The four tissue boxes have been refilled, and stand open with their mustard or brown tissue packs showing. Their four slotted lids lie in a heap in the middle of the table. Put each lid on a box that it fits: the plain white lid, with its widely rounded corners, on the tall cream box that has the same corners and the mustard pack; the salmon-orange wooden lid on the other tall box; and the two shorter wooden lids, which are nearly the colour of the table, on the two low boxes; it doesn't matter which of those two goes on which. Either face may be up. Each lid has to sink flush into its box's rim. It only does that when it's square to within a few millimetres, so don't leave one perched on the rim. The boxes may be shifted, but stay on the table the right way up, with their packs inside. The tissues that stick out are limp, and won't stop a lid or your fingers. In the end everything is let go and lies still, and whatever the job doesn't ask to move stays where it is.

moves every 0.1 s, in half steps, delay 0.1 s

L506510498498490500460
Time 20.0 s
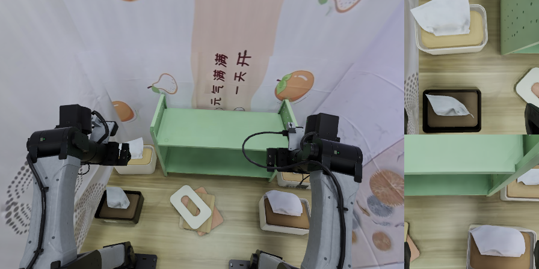C551 R565628327504588547600499494098 L427631333503589545600498497098

L511518493496478500460
L539544481488462499478
L560558469486448497500
L589582457479436494500
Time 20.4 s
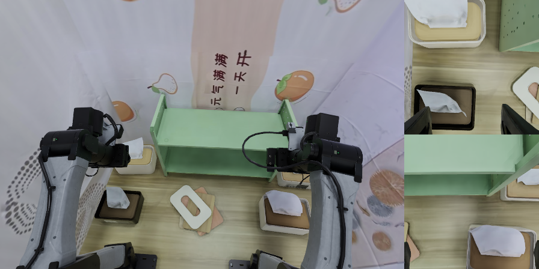C551 R565628327504588547600499494098 L432636332501592540600497504059

L600596452475426492500
L611606453473420490500
L615612455471416488500
L619618460471416486500
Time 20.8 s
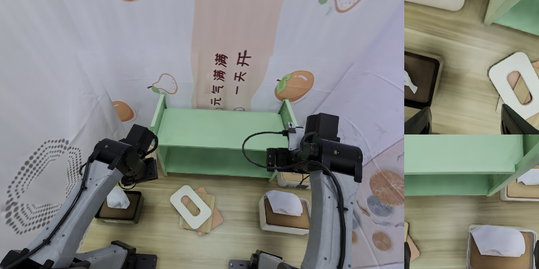C551 R565628327504588547600499494098 L453652323497597524596497526059

L621618462471418484500
L610604465475428484500
L602592466477438484500
L568566471481454489500
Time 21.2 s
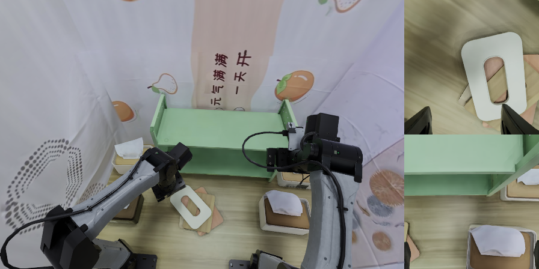C551 R565628327504588547600499494098 L472671317497600507584499555059

L544546474486468495500
L519524482490480499500
L505512486492488501500
L497508486492492503500
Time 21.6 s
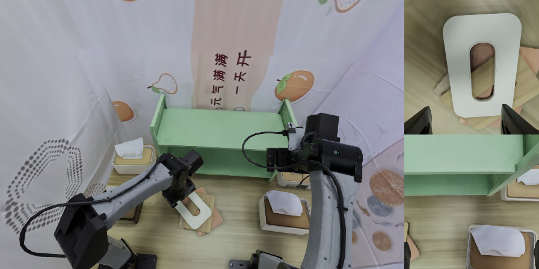C551 R565628327504588547600499494098 L480678315501600503575498566059

L493508485492494505500
L491508483492496505500
L491508483491498507500
L491506485493498507500
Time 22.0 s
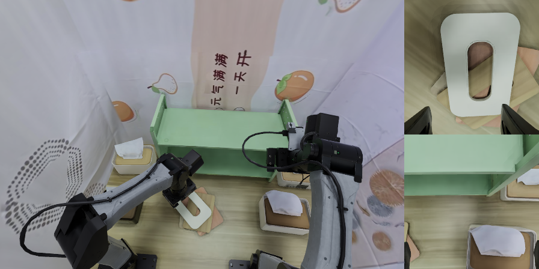C551 R565628327504588547600499494098 L480678315501600502573497568059

L493502487494500504500
L495500490
L496498494
L496498496
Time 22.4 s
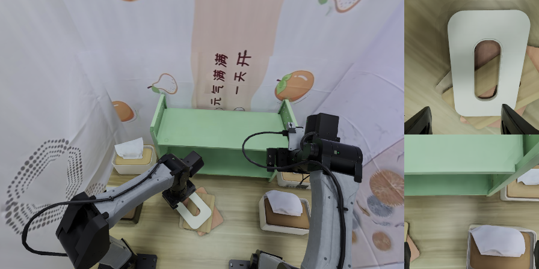C551 R565628327504588547600499494098 L480679313500600500573501568059

hold
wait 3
L503508508
L503518514504502496500
L500546520506502496500
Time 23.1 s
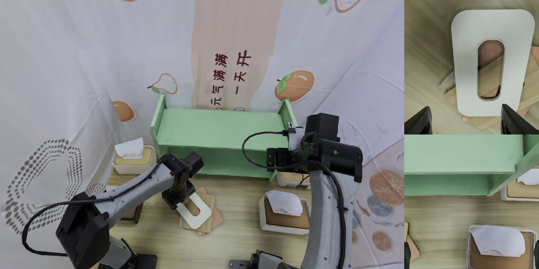C551 R565628327504588547600499494098 L479680313499600499573502568059

L496570524506504496500
L492578527506502496500
L496576530506502496500
L504566526506502496500
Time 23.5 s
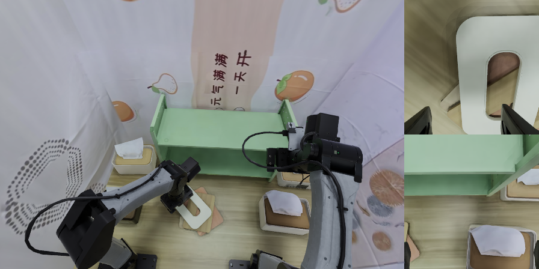C551 R565628327504588547600499494098 L476690312498600497573503568059

L508556523506502496500
L510540519506502496500
L507530517506502496500
L505524518506502496500
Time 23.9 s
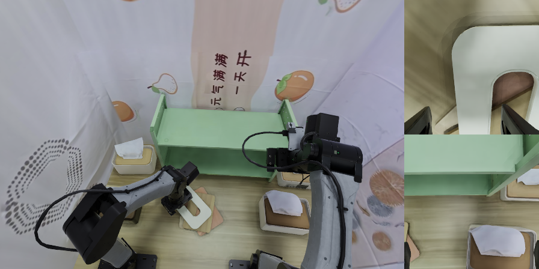C551 R565628327504588547600499494098 L476698313498600498574503568059

L505524516
L503524512
L503524510500500500500
L501518510
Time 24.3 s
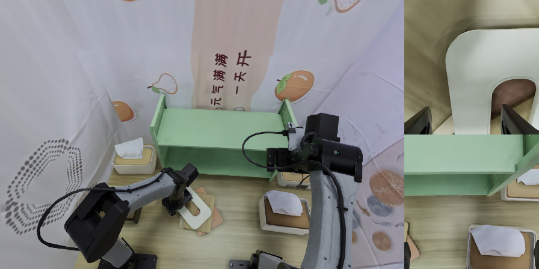C551 R565628327504588547600499494098 L476700313499600499574502567059

L503514510
L503508510
L503506510
L501506510
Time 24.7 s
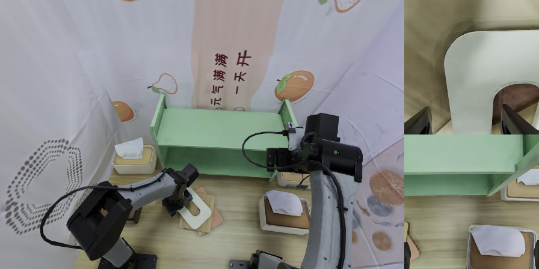C551 R565628327504588547600499494098 L476702313499600498574502567059

L501506510
L501506508
L502504506
L502500504
hold
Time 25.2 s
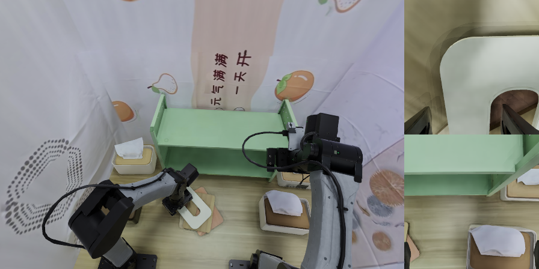C551 R565628327504588547600499494098 L476702314499600499574502567059

hold
hold
R500500500500500500468 L500498502502500500462
R500500500500500500468 L500498502502500500462
R500500500500500500483 L500498502500500500480
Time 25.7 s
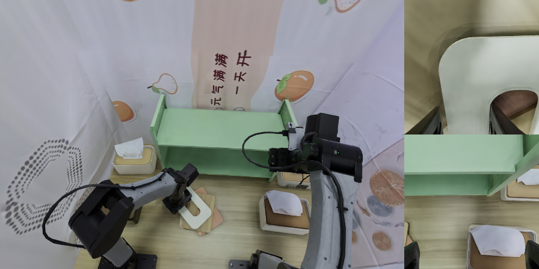C551 R565628327504588547600499494075 L476702314499600499574502567037

L500498500500500500488
L500500500500500500488
L500500500500500500488
R496504498498502500500 L498488496
R492510497498504500500 L493476493498500502490
R477524494494508500500 L477454494496494504490
R463536489490510501500 L462434497498488504490
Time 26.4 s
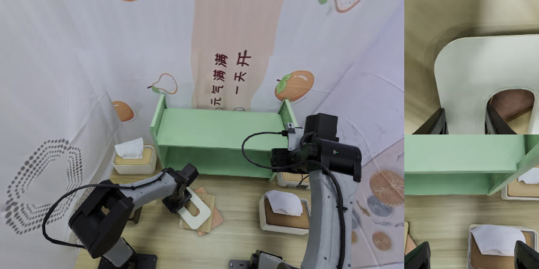C551 R564629327504589545600499493067 L476702314498600498574503567033

R443546485488514501500 L424414502502478504490
R432554479488518501500 L394404498502472506490
R420566476484518503500 L359408495503468508490
R416572477482520503500 L343416494503468510490
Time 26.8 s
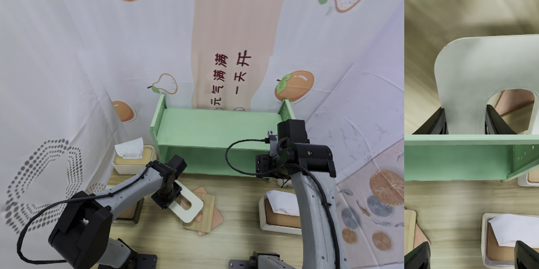C551 R552639325503593536600500493067 L464690316499600499564501577033

R414576477482522503500 L334428503501468510490
R410578477482522505500 L334436511501470510490
R410582479480522506500 L340444537501468510490
R408584483478522506500 L346450554503468512490
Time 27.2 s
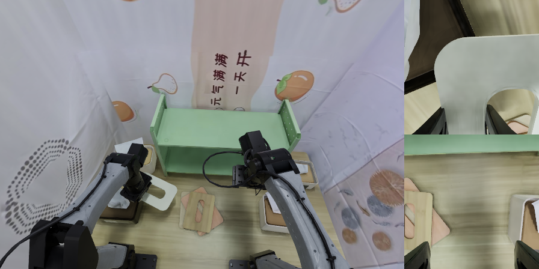C551 R538650320502597525600500491067 L441681318498600500544501590033

R406586483478522504500 L371462591501466512490
R404586480478520506500 L391474615499464510490
R406582477478518506500 L431486638499464510490
R410576477478516506500 L461492646499464510490
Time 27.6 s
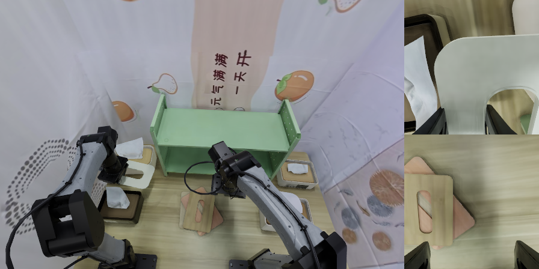C551 R521666316502599511599499487067 L417674336494600500521501598033

R424564480480514506500 L486498626499466508490
R438556479482512505500 L500502604497470508490
R460538481486508503500 L510502569496476506490
R475526484490506501500 L510502547496480506490
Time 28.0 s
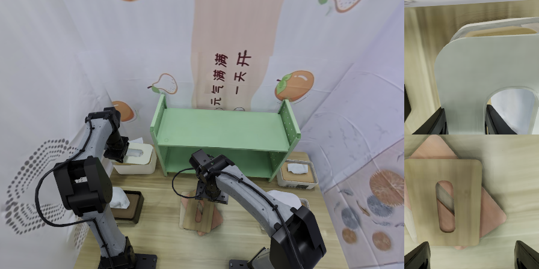C551 R509677314500600502599500483067 L413675359491600501508500600033

R487514487492504499500 L506500526496486506490
R495508488494502498500 L503498516496488506490
R499506488494502498500 L503498510496492506490
R501504488 L503500508496494504490
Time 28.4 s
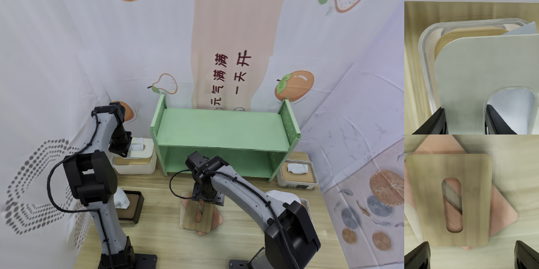C551 R506679314499600500598501481067 L414676364490600500502500600033

R503504488 L502500506496496504490
R503504488496500496500
R503504488496500496500
R503504490
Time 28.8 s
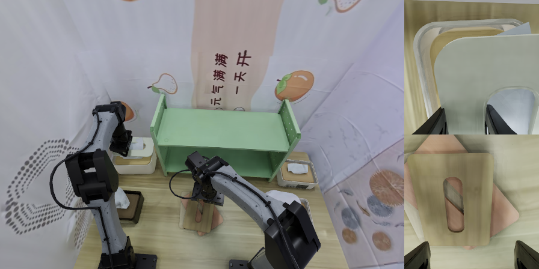C551 R505679314498600500598501481067 L415676365490600499500501600033

R505502492
R506502494
R504500496
hold
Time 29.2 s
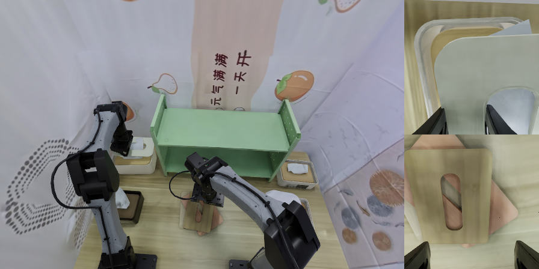C551 R506679313500600498598500481067 L415676365489599498500502600033

hold
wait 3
R498506506 L497502492502502494490
R497512510502500502500 L497506484501504488490
R497532514504500504500 L494510474499504482490
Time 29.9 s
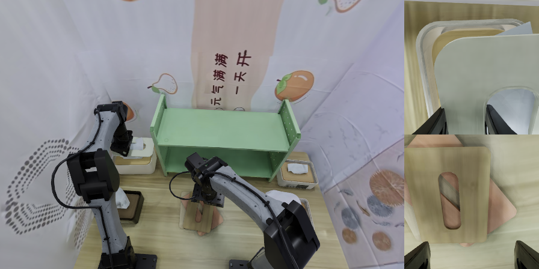C551 R506680312500600498598499481067 L415676365488599497499502600033

R498546520506498506500 L493508466500504478490
R500562524506498506500 L492498471502502480490
R496568530506498506500 L496490476507502483490
R496564530506500506500 L501484486509504487490
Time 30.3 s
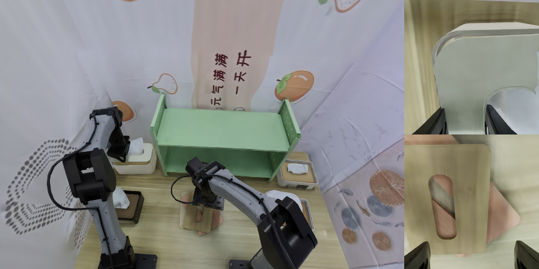C551 R507688312501600496598498481067 L413680360496600492499508600033

R496556528508500505500 L505486490509504489490
R494544525509498507500 L504488496509502491490
R494538521508498505500 L504492498509502493490
R494530521506498506500 L504492498510502495490
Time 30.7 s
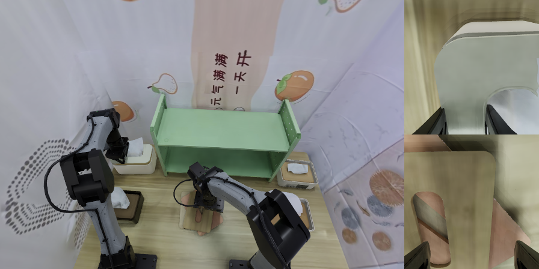C551 R508697312502600496598498481067 L412681359499600492500508600033

R495522516506500504500 L504494498510502495490
R495516516506500504500 L502492500510502495490
R497514514504500504500 L502492502510502495490
R497514514 L502492500510502495490
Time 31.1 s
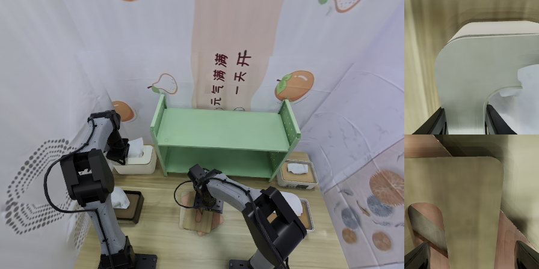C551 R507701313501600496598498481067 L412683359499600492500508600033

R499516512 L504496498508502495490
R501514510 L504498496508502495490
R501514510 L502498496508502495490
R501510510 L502496496508502495490
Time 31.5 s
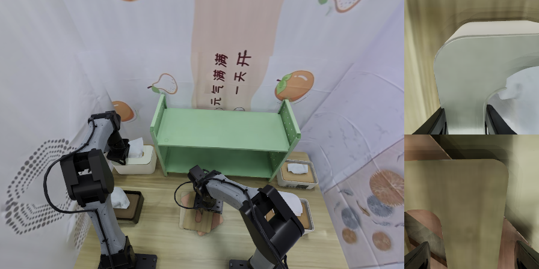C551 R507703313501600496598498481067 L413684359499600493500507600033

R499506512 L502496496506502496490
R499502512 L502494496506502496490
R499500512 L502494496504500496490
R499500512 L504494496504502496490
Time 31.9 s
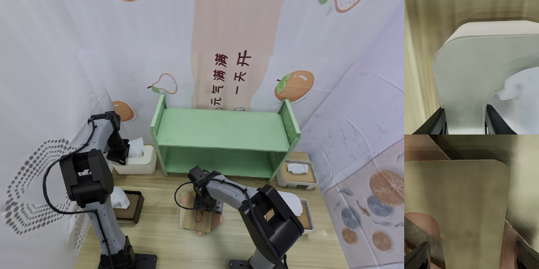C551 R508704313501600497598498481067 L412684359499600494500506600033

R499500512 L504494496504500496490
R499500510 L504494496504500496490
R498500506 L504494496
R498500504 L502494498
L502494500
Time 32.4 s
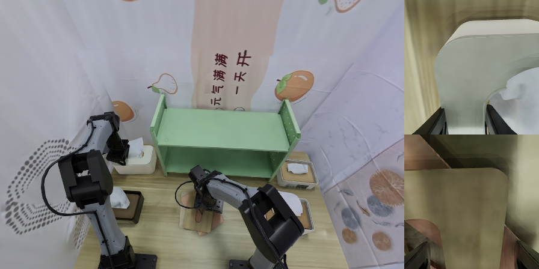C551 R508704314500600498598499481067 L413684358501600495500505600033

L500494500
L500494500
L500496500
hold
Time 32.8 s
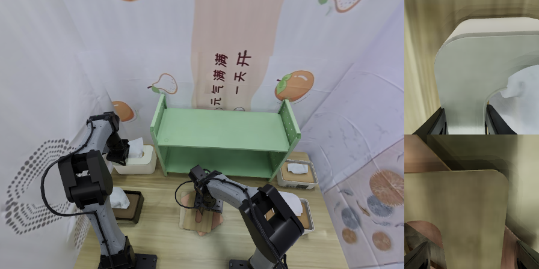C551 R508704314500600498598500481067 L413684358501600496500504600033

hold
hold
hold
R500500500500500500463 L500498500500500500514
R500500500500500500463 L500498500500500500514
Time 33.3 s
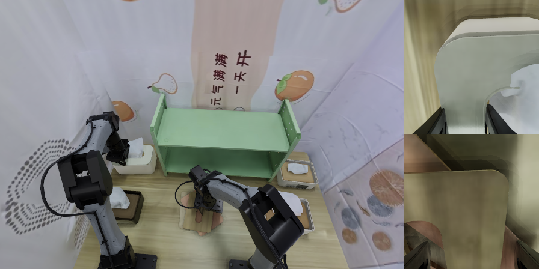C551 R507704314500600498598500481058 L413683358501600496500504600034

R500500498500500500480 L498498500500500500511
R504500498500500498489
R504500498500500498489
R504500498500500498489
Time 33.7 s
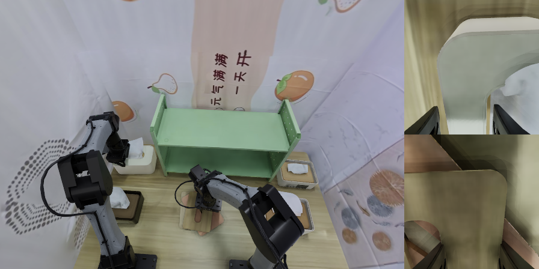C551 R507704315499600498598501481042 L413683358501600495500505600046

R506488494498500496490 L500492500
R509478491 L500484496498500500500
R525456492496514494490 L500468496
R542436495498526494490 L498456498
R576408498502544496490 L500448496500500506500
R600390500508556495490 L501444490501498510500
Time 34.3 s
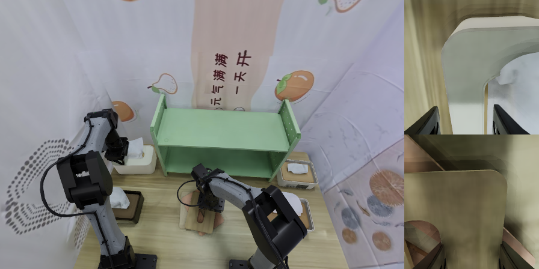C551 R511701313501600495597497475042 L413679358501600496500504600046

R630388494510564495490 L512432479503498516500
R647396484507566493490 L522418472506496524500
R659414477506564494490 L534418471508498523500
R660426471504560494490 L536424473510498523500
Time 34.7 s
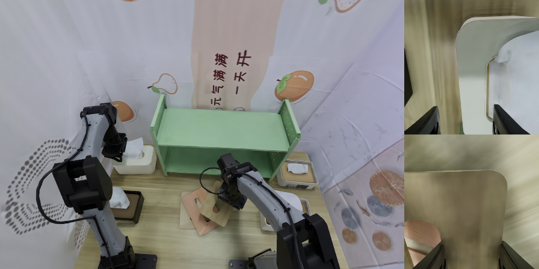C551 R532685314500600500582500443042 L415668356495600499500501600046

R662436471504556494490 L523450482505496518500
R661440475504550494490 L511470489503496514500
R665444483505546492490 L502490498501496510500
R666448489505542492490 L498500500499496508500
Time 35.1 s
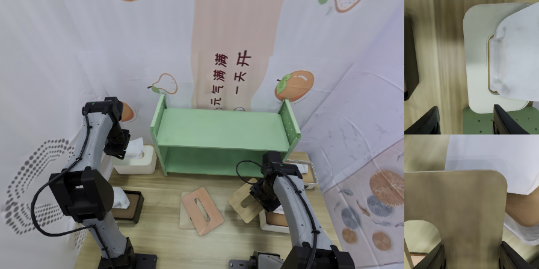C551 R560677311502600500554499416042 L420658353489599504501496600046

R668458497505540492490 L496502502500498506500
R671468504503538492490 L496500502500498506500
R668478523501538492490 L498502504
R668484541503538490490 L498502504
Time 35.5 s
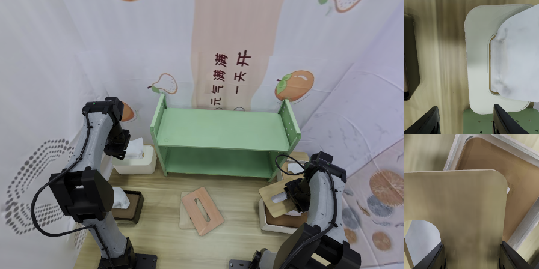C551 R589672309504600500527499404042 L420658353488599504501496600046

R649498578503538490490 L498502504
R629512606503540490490
R581524636505536490490
R544532647503536490490
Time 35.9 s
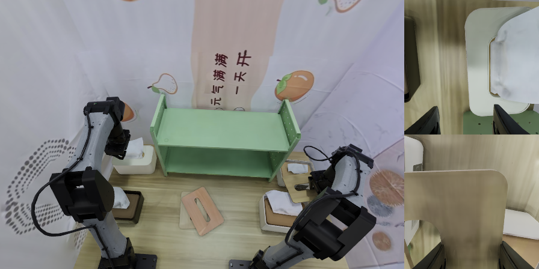C551 R613675321506600498507498400042 L420658353486599504500496600046

R505526634503528492490
R491518617503524492490
R490508579502522494490
R494502557502518494490
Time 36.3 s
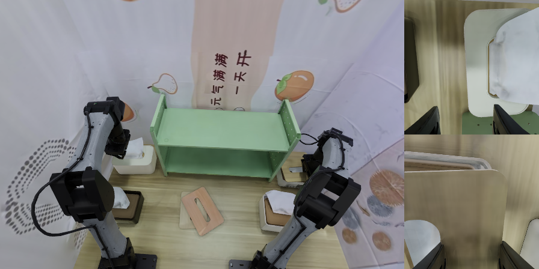C551 R615682342507600499498499400041 L419658353486599504500496600046

R497498534500514496490
R498498524500510496490
R499496518500506496490
R499494516500504496490
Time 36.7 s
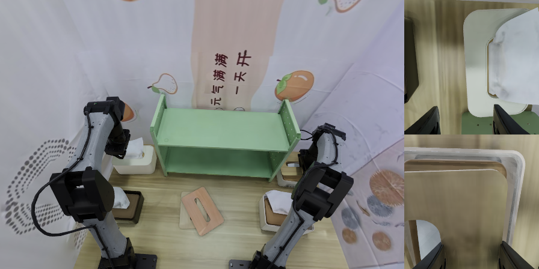C551 R614684348508600499492499400041 L419658353486599504500496600046

R499492512
R501492510
R500492506
R500492506
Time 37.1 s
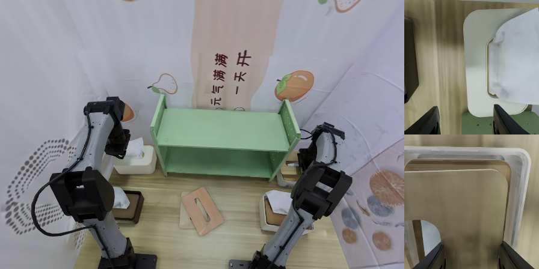C551 R614684349508600498491499400041 L419658353486599504500496600046

R500492506
R500492506
R500492506
R500496504
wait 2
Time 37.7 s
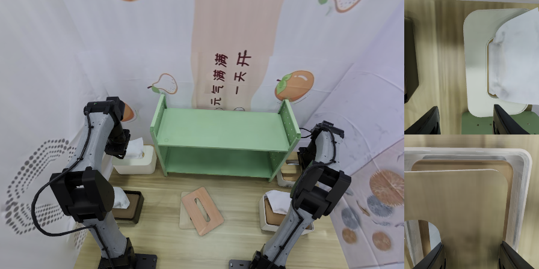C551 R614683350510600499491499400041 L419658353486599504500496600046

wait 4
R501502490498500506490
R502506480499502512490
R506508469497502516490
R507508465500504520490
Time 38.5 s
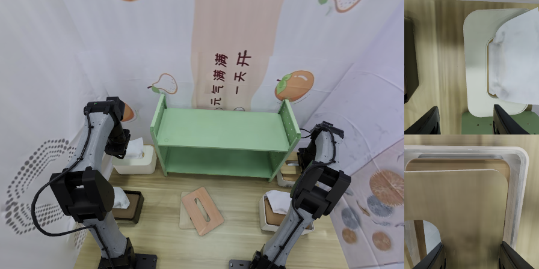C551 R614683349508600497490498401041 L419658353486599504500496600046

R509510465499504518490
R506512471499502518490
R499512482499500514490
R495514486499498512490
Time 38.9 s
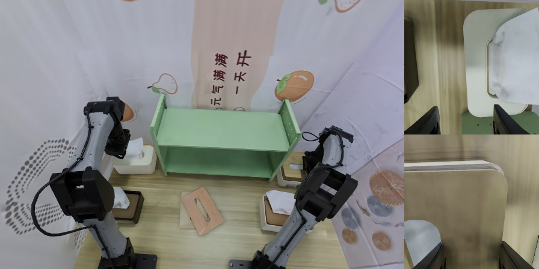C551 R617684344502600496486496401041 L419658353486599504500496600046

R493514493501498510490
R496512494503498508490
R494516496503498508490
R496518496502498506490
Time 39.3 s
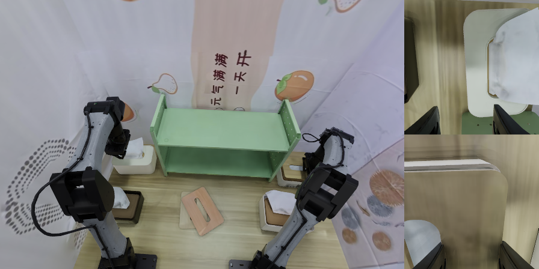C551 R617685343500600496487496401041 L419658353486599504500496600046

R496520496
R498520498
R498518498
R500516500
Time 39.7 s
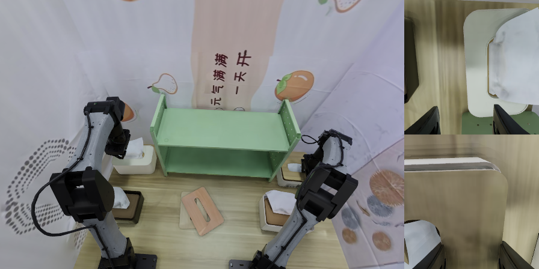C551 R616687343500600495487495401041 L419658353486599504500496600046

R498518498
R498518498
R498514498
R498508498
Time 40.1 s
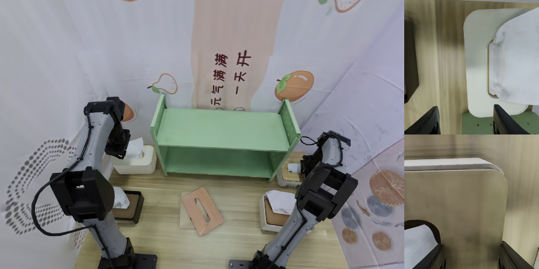C551 R616689343500600495487495401041 L419658353486599504500496600046

R498506498
R498506496
R498506496
R498506496
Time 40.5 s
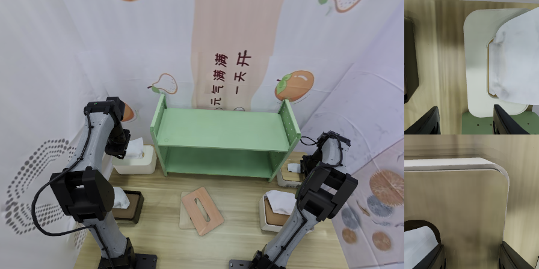C551 R616690343499600496487496401041 L419658353486599504500496600046

R498502496
R498500496
R498500494
R498500496
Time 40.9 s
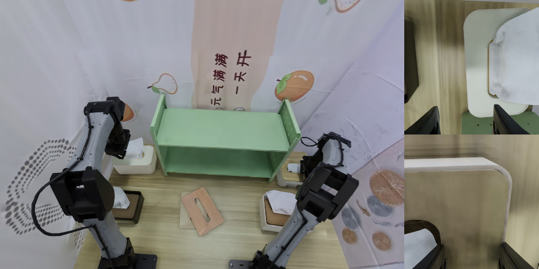C551 R616691343498600497487497401041 L419658353486599504500496600046

R498500496
R498498496
R498498496
R500498494
R500498494
R498498496
R498498496
R498498496
R500498496
R498498496
R498498496
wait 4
R498500496496502502516
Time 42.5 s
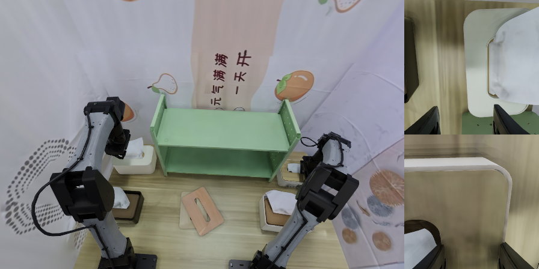C551 R616691343498600497488497401041 L419658353486599504500496600046

R500500498498502502516
R500500502500502500512
R509500515506502498500
R509500515506502498500
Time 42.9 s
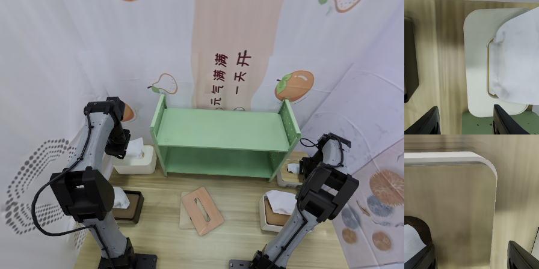C551 R615690341496600494488493401056 L419658353486599504500496600046

R509500515506500498500
R507488511
R502480506502500500500
R498464502
R492454497500498500500
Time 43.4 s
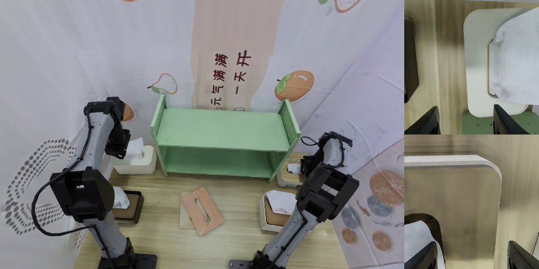C551 R616688342498600496488495401056 L419658353486599504500496600046

R468446478500494500500
R446440458502488500500
R416436422504482498500
R394434400508478495500
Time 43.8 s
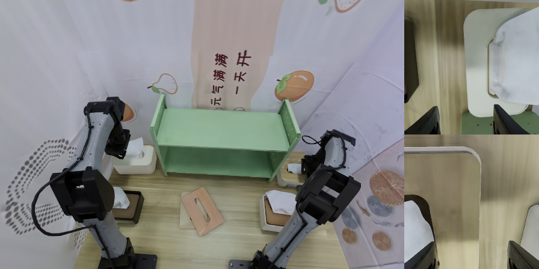C551 R612683338496600494489493401056 L419658353486599504500496600046

R379454389510474495500
R379476393512474495500
R374496402510476497500
R366508410508476497500
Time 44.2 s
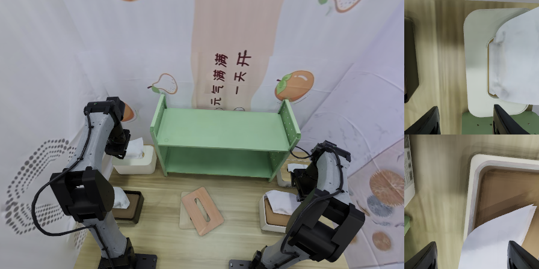C551 R591675317497600494500494400056 L419658353486599504500496600046

R356510425508478497500
R348512434508482499500
R344512452508486499500
R338514461506490502500
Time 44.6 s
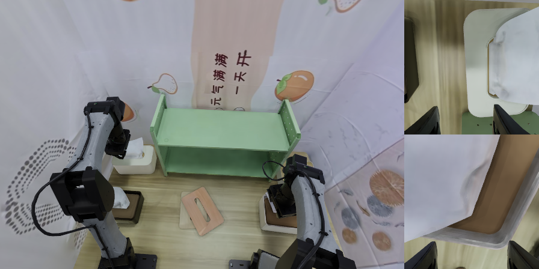C551 R566676304499600496518496402056 L419658353486599504500496600046

R330516475504490504500
R326516486504490506500
R327518494502490506500
R328522504502490506500
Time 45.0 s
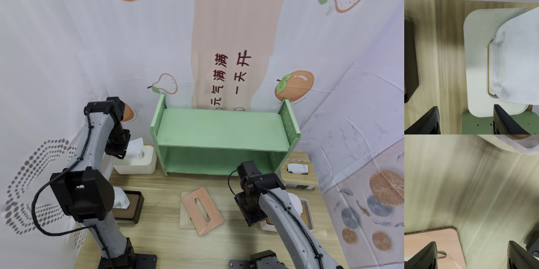C551 R538678300501600498537498407056 L419658353486599504500496600046

R344518512505490508500
R357512519507490509500
R395506514507496509500
R425504510505496508500
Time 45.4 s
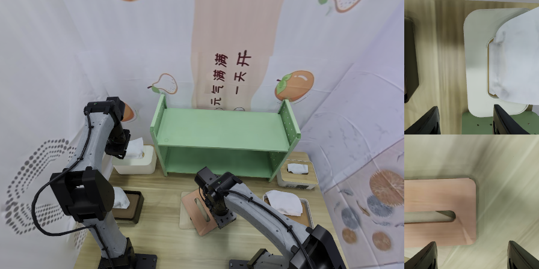C551 R515681300502600497549497413056 L419658353486599504500496600046

R458502505503500508500
R476498504500502506500
R484498501500502506500
R486498501500502506500
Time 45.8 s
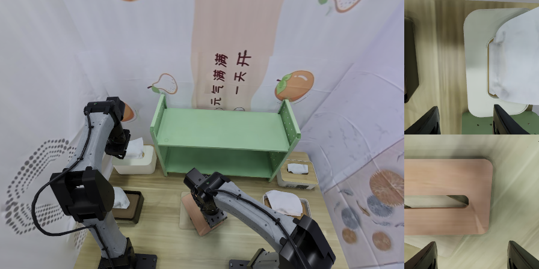C551 R509682301501600499550498414056 L419658353486599504500496600046

R488500499
R488500499
R490498499
R492500499
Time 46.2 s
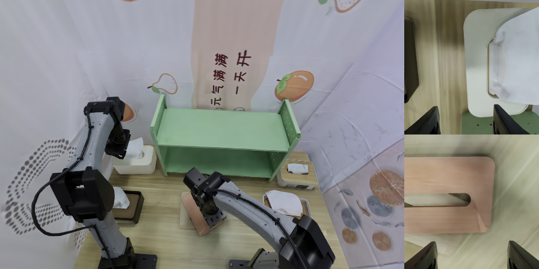C551 R508682301500600499550499413056 L419658353486599504500496600046

R496500500
hold
hold
hold
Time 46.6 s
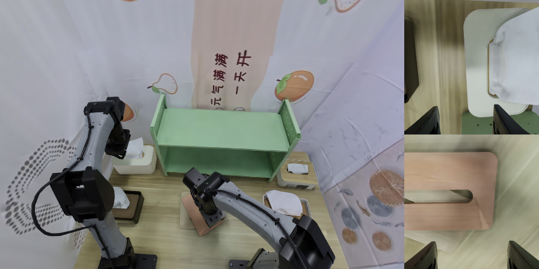C551 R507682301499600499549499413056 L420658353486599504500496600046

hold
R500510500502500502500
R498520502
R502548498504500504500
R509574489
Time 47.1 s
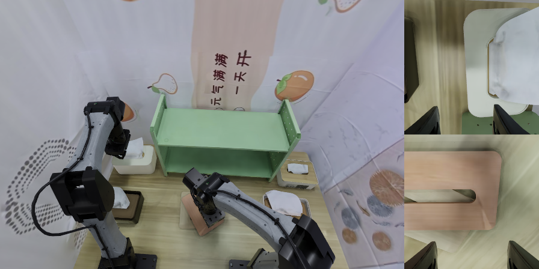C551 R507683301498600500549501413056 L420658353486599504500496600046

R513584485
R507576489504502502500
R500562498504502504500
R498556502
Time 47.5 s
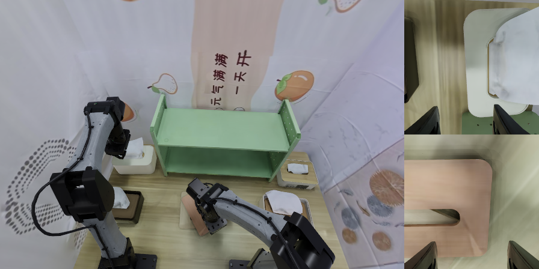C551 R509695298499600499549499413056 L420658353486599504500496600046

R500546502
R504536500500500498500
R504528500
R506528498
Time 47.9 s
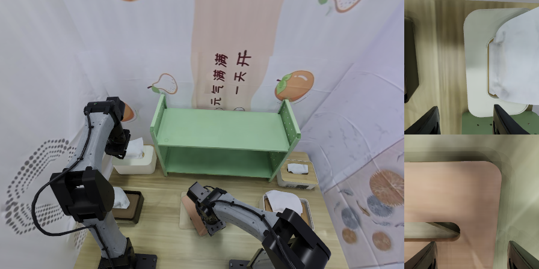C551 R509701298497600500549501413056 L420658353486599504500496600046

R509530493
R511528491
R511522491
R509516493
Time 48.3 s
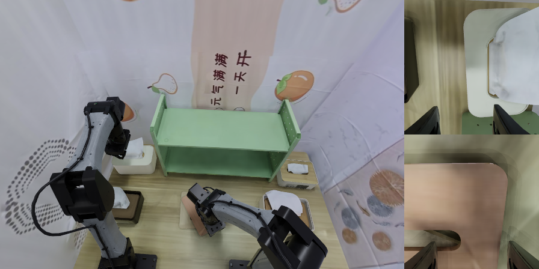C551 R509703298497600500549502413056 L420658353486599504500496600046

R509512493
R509512493496500496500
R511512491496500494500
R511512491496500494500
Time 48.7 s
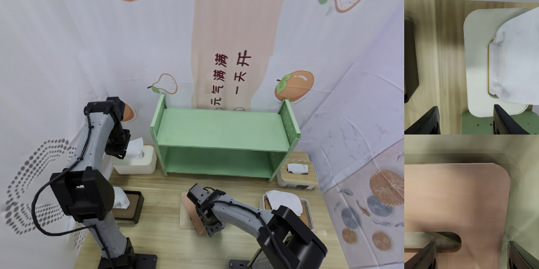C551 R509704299497600501549502413056 L420658353486599504500496600046

R509508493
R508506495
R506504498
R504502498
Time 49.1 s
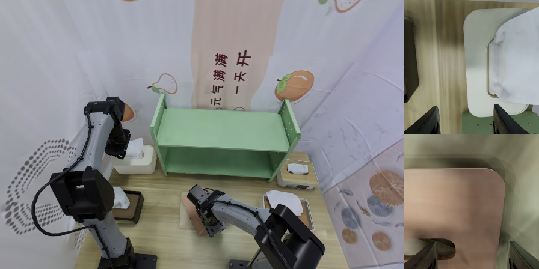C551 R509705298498600499549500413056 L420658353486599504500496600046

hold
hold
R502500500500500500463 L500500500500500500520
R502500500500500500463 L500500500500500500520
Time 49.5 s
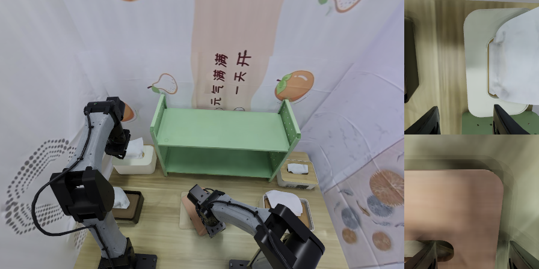C551 R510705298499600499549500413047 L420658353486599504500496600050

R502500500500500500481 L500500500500500500511
R502500498500500500486
R502500498500500500486
R502500498500500500486
R508490495498500498490 L507498493500508500500
R511480491496498496490 L515496489500516498500
R523458488496488494490 L536492471500536498500
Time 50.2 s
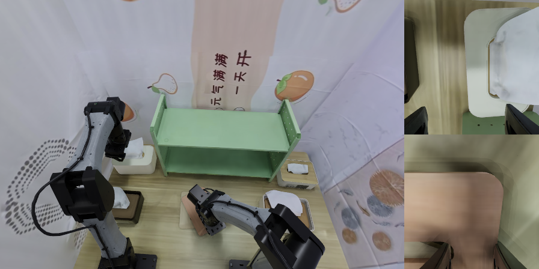C551 R510705298499600499549500413034 L420659353486599503501497600065

R535440487495480492490 L553482456502552496500
R559412491498464494490 L564474425506570494500
R578394500500452496490 L569472404509584491500
R606390502504442498490 L567488388507590491500
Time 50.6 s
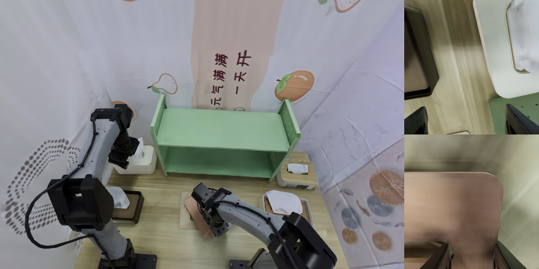C551 R516698295501600496556496418034 L428660343489599501526502596065

R626394500504432496490 L569504388507594491500
R643412501504426496490 L578528401505592492500
R647422504506422496490 L587542415505590492500
R649438512508418495490 L606552439506588494500
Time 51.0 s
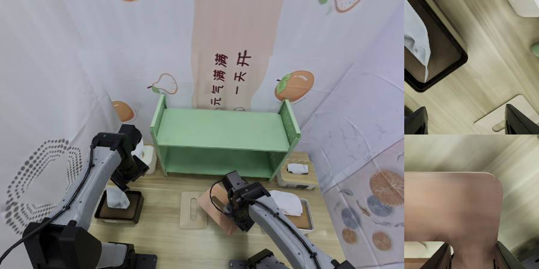C551 R536683297501600500572499431034 L439663322495600503567502575065

R650446518512416495490 L617556459507586491500
R655460528513416493490 L629556482507582491500
R659466535515416493490 L636554497505578492500
R662480541516418495490 L639548513503574492500
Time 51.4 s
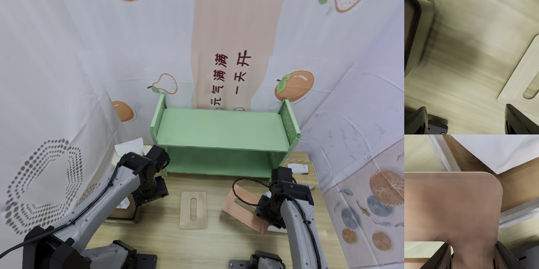C551 R562678297502600501586499449034 L458673311497600501594503535065

R662488549520420494490 L638548521502572494500
R642496551522430494490 L621534528504560494500
R624496548524440494490 L611516535507550489500
R590492543522456494490 L583502534507534489500
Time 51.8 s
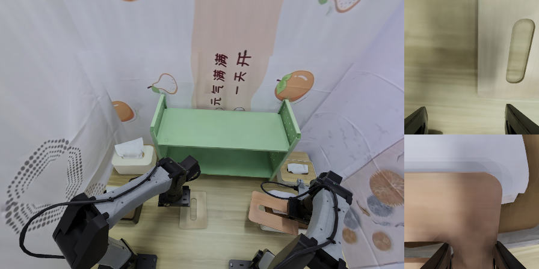C551 R587679298500600501596501472034 L476683311495600496600505498065

R565490537518470495490 L560496527507522489500
R537486533516480495490 L536492519505512492500
R522482530516488495490 L525490514505506492500
R514482529514492497490 L519488513505504492500
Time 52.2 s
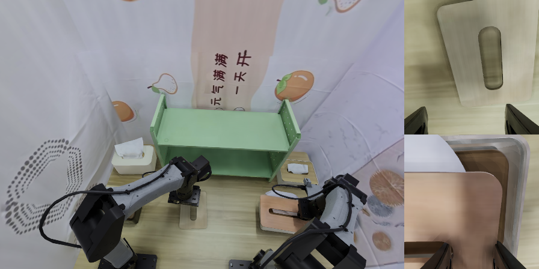C551 R595681300499600503599501485034 L483685313496600497599504487065

R514482527514494497490 L517488513505502492500
R514482527514496497490 L517488513506502494500
R514482525514498497490 L517488513506502494500
R512484521512498497490 L515490511506502494500
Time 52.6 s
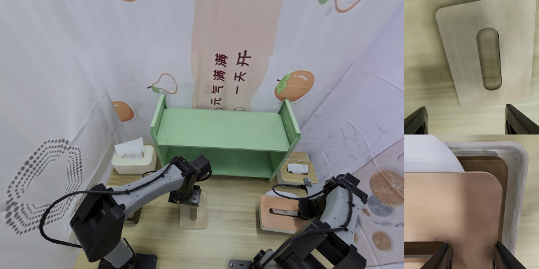C551 R596680301500600506599501487034 L484685314497600498599503486065

R507490515508500497490 L511494507
R503496508 L504498502
hold
hold
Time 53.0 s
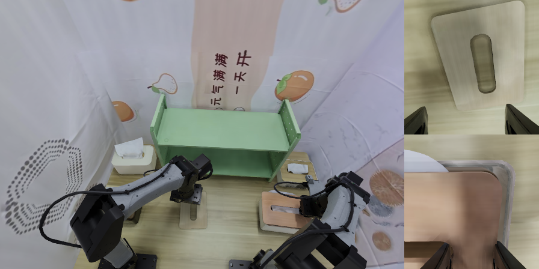C551 R597679303501600510599500488034 L486684315498600500599501485065

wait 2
R510502497490500499490 L501508508502494498500
R520504494480500498490 L499518514504488496500
R526506494476500496490 L492544523502478496500
R523510490474500496490 L480568528500470498500
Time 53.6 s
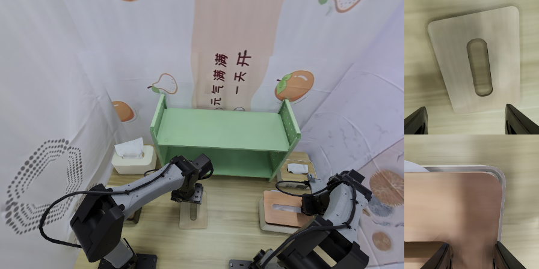C551 R600678304502600508599499488034 L487684316501600502599499486065

R511510489478500498490 L476580522498472502500
R505512488484502499490 L479582516498478502500
R499514488488502499490 L489572507498486502500
R495514488492502501490 L490566505500490502500
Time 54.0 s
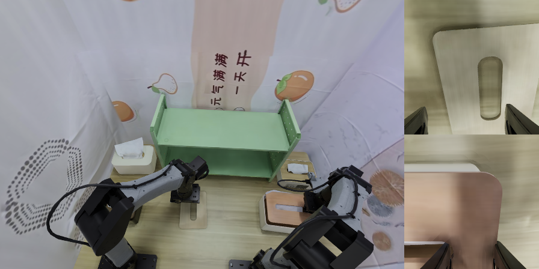C551 R602680305503600501599497488034 L484695318501600500600499496065

R495518488492500501490 L490552503498492502500
R495522488492500501490 L488542501498494502500
R493528489492500501490 L488534499498494502500
R493530487490500501490 L488534497498494502500
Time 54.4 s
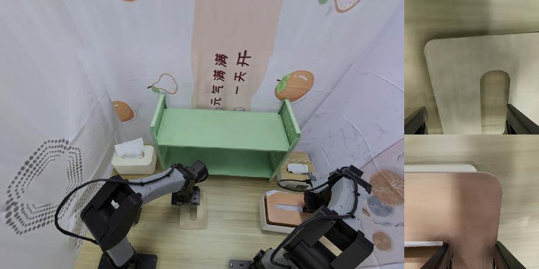C551 R603680305504600501599497488034 L485701319501600501600499497065

R491532485490500503490 L485536493496494504500
R491532487490500503490 L483536493494494506500
R491526485492500503490 L483528493494494506500
R491522487492500503490 L483522493496494504500
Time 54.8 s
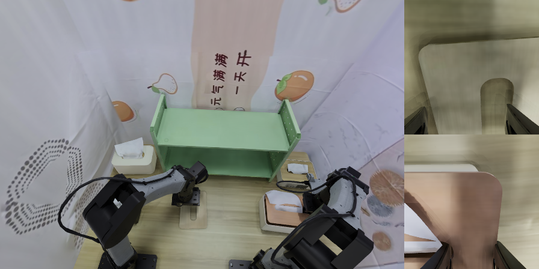C551 R603682305503600501599497488034 L485703319501600501600499497065

R491516487492500501490 L483516493496494504500
R491516487492500501490 L483516491496494504500
R491516485492500503490 L483514491496494504500
R491516485492500503490 L483514491496494504500
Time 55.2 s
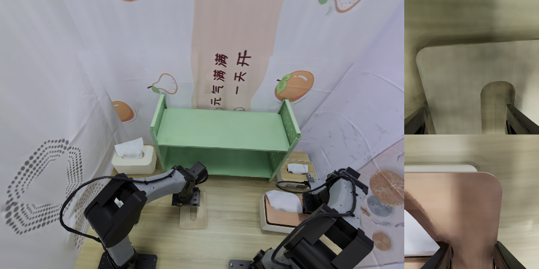C551 R603683305503600501599497488034 L485704319501600501600499497065

R493512487492500501490 L485512493496494504500
R495510488492500501490 L490506497498496504500
R501508492494500498490 L494504498
L496504498
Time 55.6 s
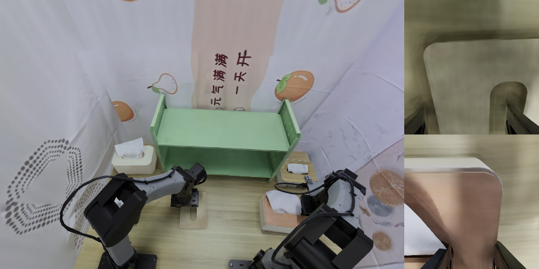C551 R601685303502600498599498488034 L483705318500600500600500500065

L496502498
hold
hold
hold
R500500500500500500514 L498500500500500502463
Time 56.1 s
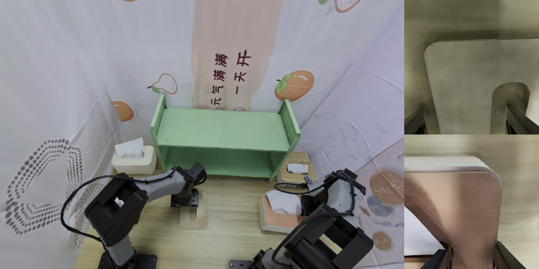C551 R602685303502600497599498488034 L483706318500600500600500500065

R500500500500500500513 L498500500500500500463
R500500500500500500510 L498500500498500500480
L500500500498500500488
L500500500498500500488
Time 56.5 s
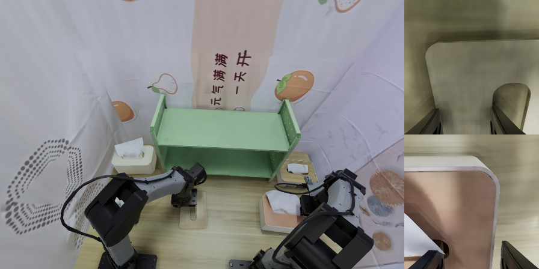C551 R602685303502600497599497488046 L483706318499600500600501500042

L500500500498500500488
R496490498 L496488496
R494482496498500502500 L493478493496498502490
R492468497 L475458490496480504490
R494452496 L457440487498464504490
R492438499504500502500 L422414484504438504490
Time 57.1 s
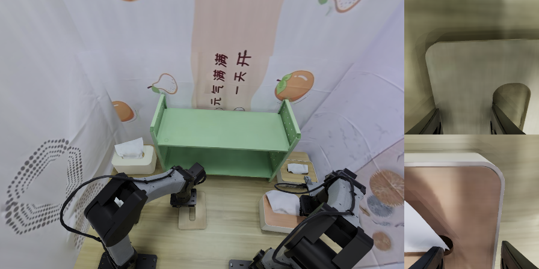C551 R601684303501600496599498488046 L480704317497600497600503504042

R488430495508500503500 L398394482510420503490
R469414488514500505500 L366398475510406505490
R455398484520500504500 L347410468509400507490
R448400482524498502500 L335432467507396507490
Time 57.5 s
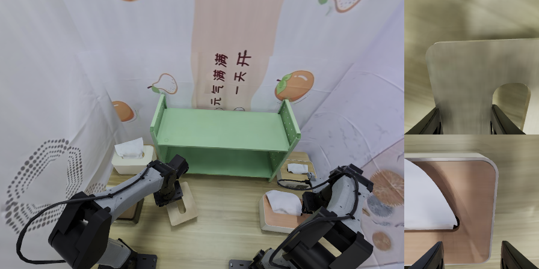C551 R600675303501600499599499488046 L465689316498600502590501543042

R448408480522498502500 L333446469507398507490
R461434483516498503500 L332466475507400509490
R473452490512498503500 L332480479507402509490
R486470495510500503500 L352496482505414510490
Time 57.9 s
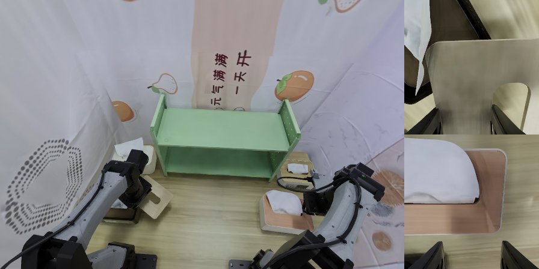C551 R594664300502600507599498488046 L440681314494600503557501582042

R492478499508500501500 L370506486505426508490
R496480500508500499500 L413508491504450506490
R496480502508498499500 L442510499504466506490
R496480502508498499500 L470506504504484506490
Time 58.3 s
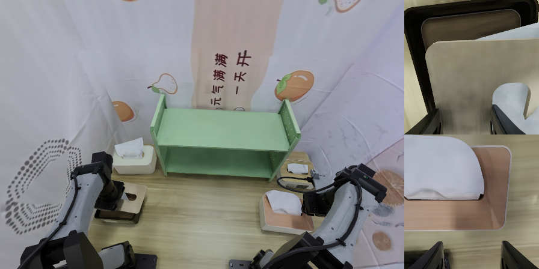C551 R593663300501600508599501488046 L416682310490600498512503599042

R498480502508498497500 L487500507506492504490
R498482502506498498500 L493498509506498504490
R498488500 L494498506506498504490
R500496500 L496498506506498504490
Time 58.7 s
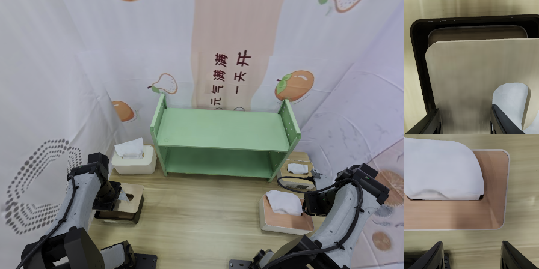C551 R592660300501599511599500488046 L414683310490599498508503600042

L496498506504500504490
L496496506
L496494506
L498496504
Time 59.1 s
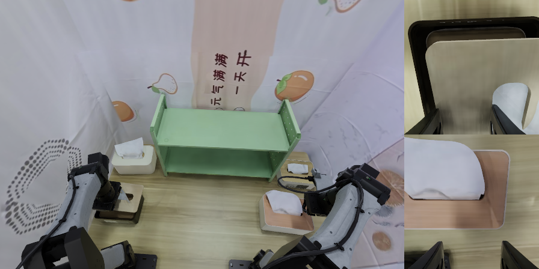C551 R592660300501599511599500489046 L414683310489599498507503600042

L500496502
L500496502
hold
hold
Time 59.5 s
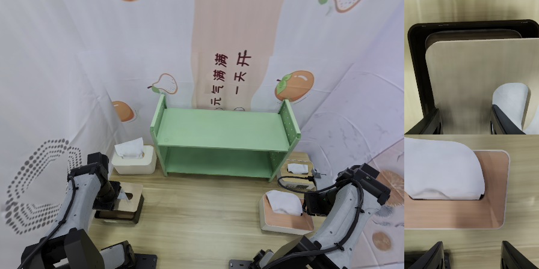C551 R592660300501599511599500489046 L414683311488599500507501600042

hold
L499504486497502490490
L496506472497504482490
L493510464494504478490
L497514460494506474490
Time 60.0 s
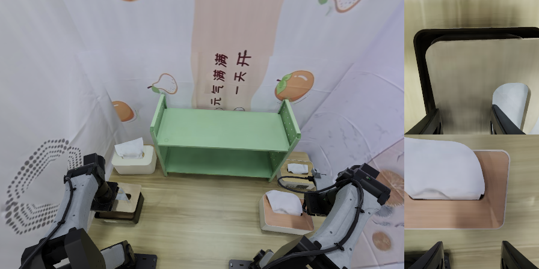C551 R592660300501599511599500489046 L411683309490600499505501600042

L506516473494508478490
L509518483497506484490
L513520493499508488490
L514524497499506490490
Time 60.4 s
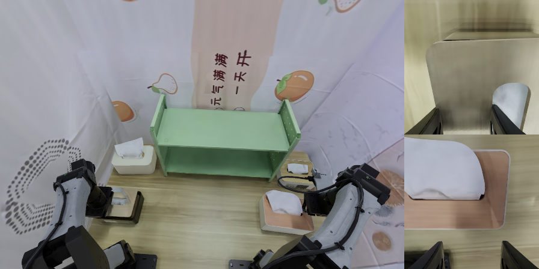C551 R592660300501599511599500489046 L410684305496600497504503600042

L512524501499504492490
L508522503502504494490
L508524501499504492490
L510524501499504492490
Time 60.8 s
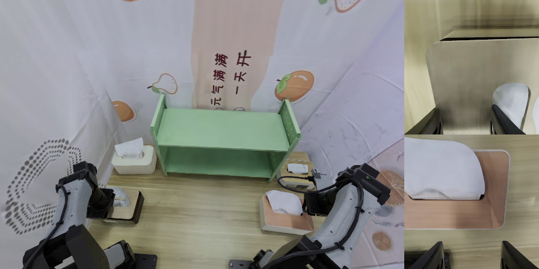C551 R592660300501599511599500489046 L410687304497600497505503600042

L510520501499502492490
L510514501499502492490
L508510503499502492490
L508508501499502492490
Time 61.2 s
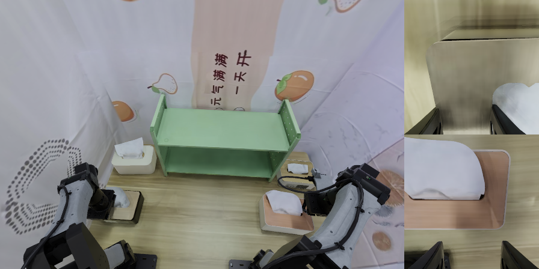C551 R592660300501599511599500489046 L410689304497600497506504600042

L508508501499502492490
L508508501500502494490
L508506501500502494490
L506504500
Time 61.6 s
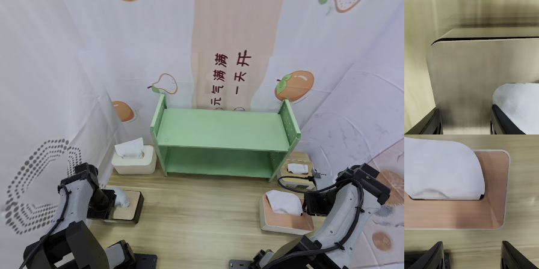C551 R592660300501599511599500489046 L411689304499600496506504600042

L504502500
hold
hold
hold
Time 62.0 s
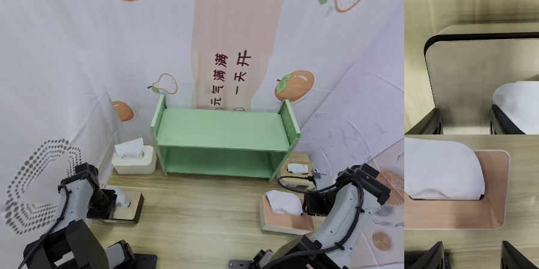C551 R592660300501599511599500489046 L411690305500600497507503600042

hold
L500500498500500500514
L500500498500500500514
L500500498500500500511
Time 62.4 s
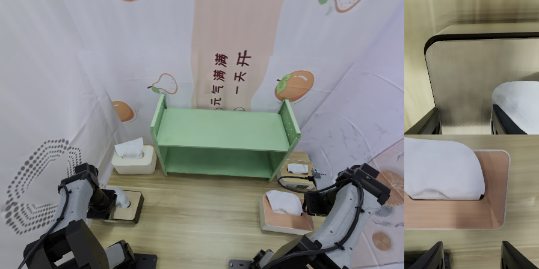C551 R592660300501599511599500489046 L411690304501600497507503600048

hold
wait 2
L502488496498500500500
L504478494
L503460492496498500500
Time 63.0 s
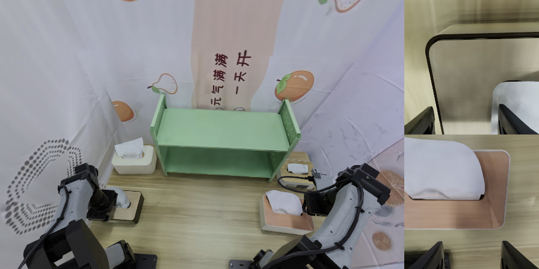C551 R592660300501599511599500489046 L412690304501600496507504600054

L502444494
L504418504501496510500
L512404503501494518500
L527396510502494524500
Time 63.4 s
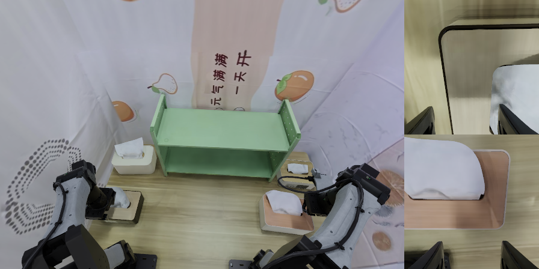C551 R592660300501599511599500489046 L412682304500600496506504600054

L535396513502494526500
L529420512502494520500
L517440509503494516500
L504466500501492512500
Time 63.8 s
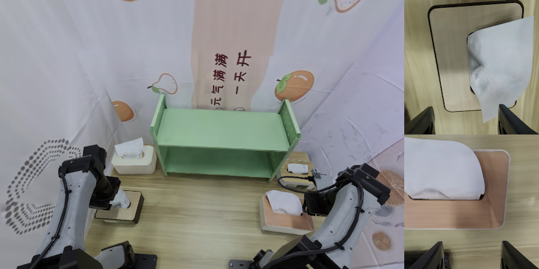C551 R592660300501599511599500489046 L419669309491600500510501600054

L496478496501494510500
L494484498501494508500
L492484501503496508500
L492484503503496508500
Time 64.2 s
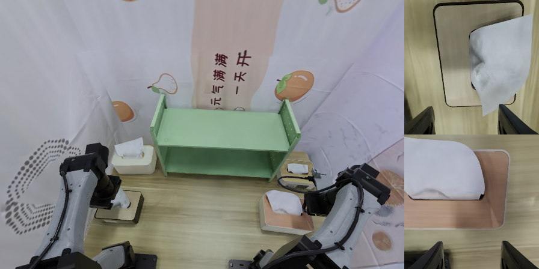C551 R592660300501599511599500489046 L419667308490599499508502600054

L492484503503498508500
L494486502502498506500
L496492500
L498496500
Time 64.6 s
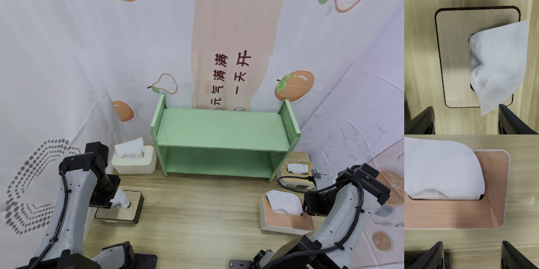C551 R592660300501599511599500489046 L418666308487599499507501600054

hold
hold
hold
hold
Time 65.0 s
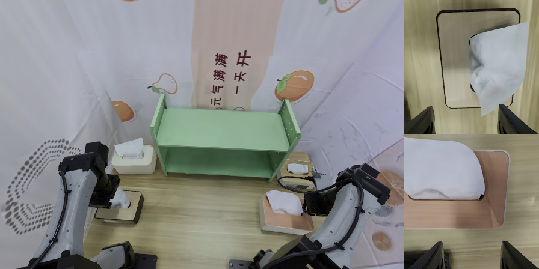C551 R592660300501599511599500489046 L418665308486599499506501600054

hold
hold
hold
hold
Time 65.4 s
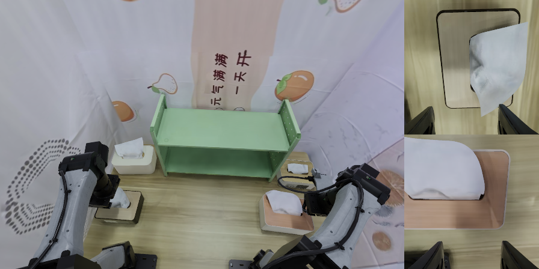C551 R592660300501599511599500489046 L418665308486599499506501600054

hold
hold
hold
hold
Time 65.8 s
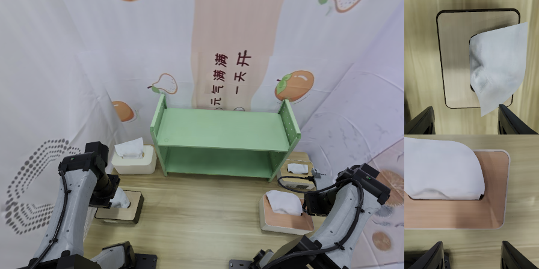C551 R592660300501599511599500489046 L418665308486599499506501600054

hold
hold
hold
hold
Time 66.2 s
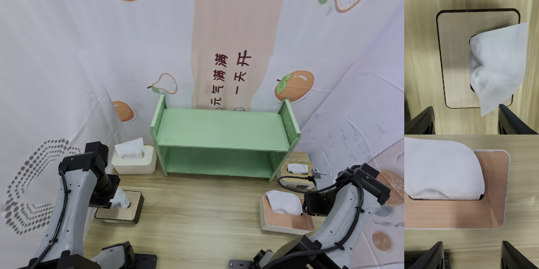C551 R592660300501599511599500489046 L418665308486599499506501600054

done
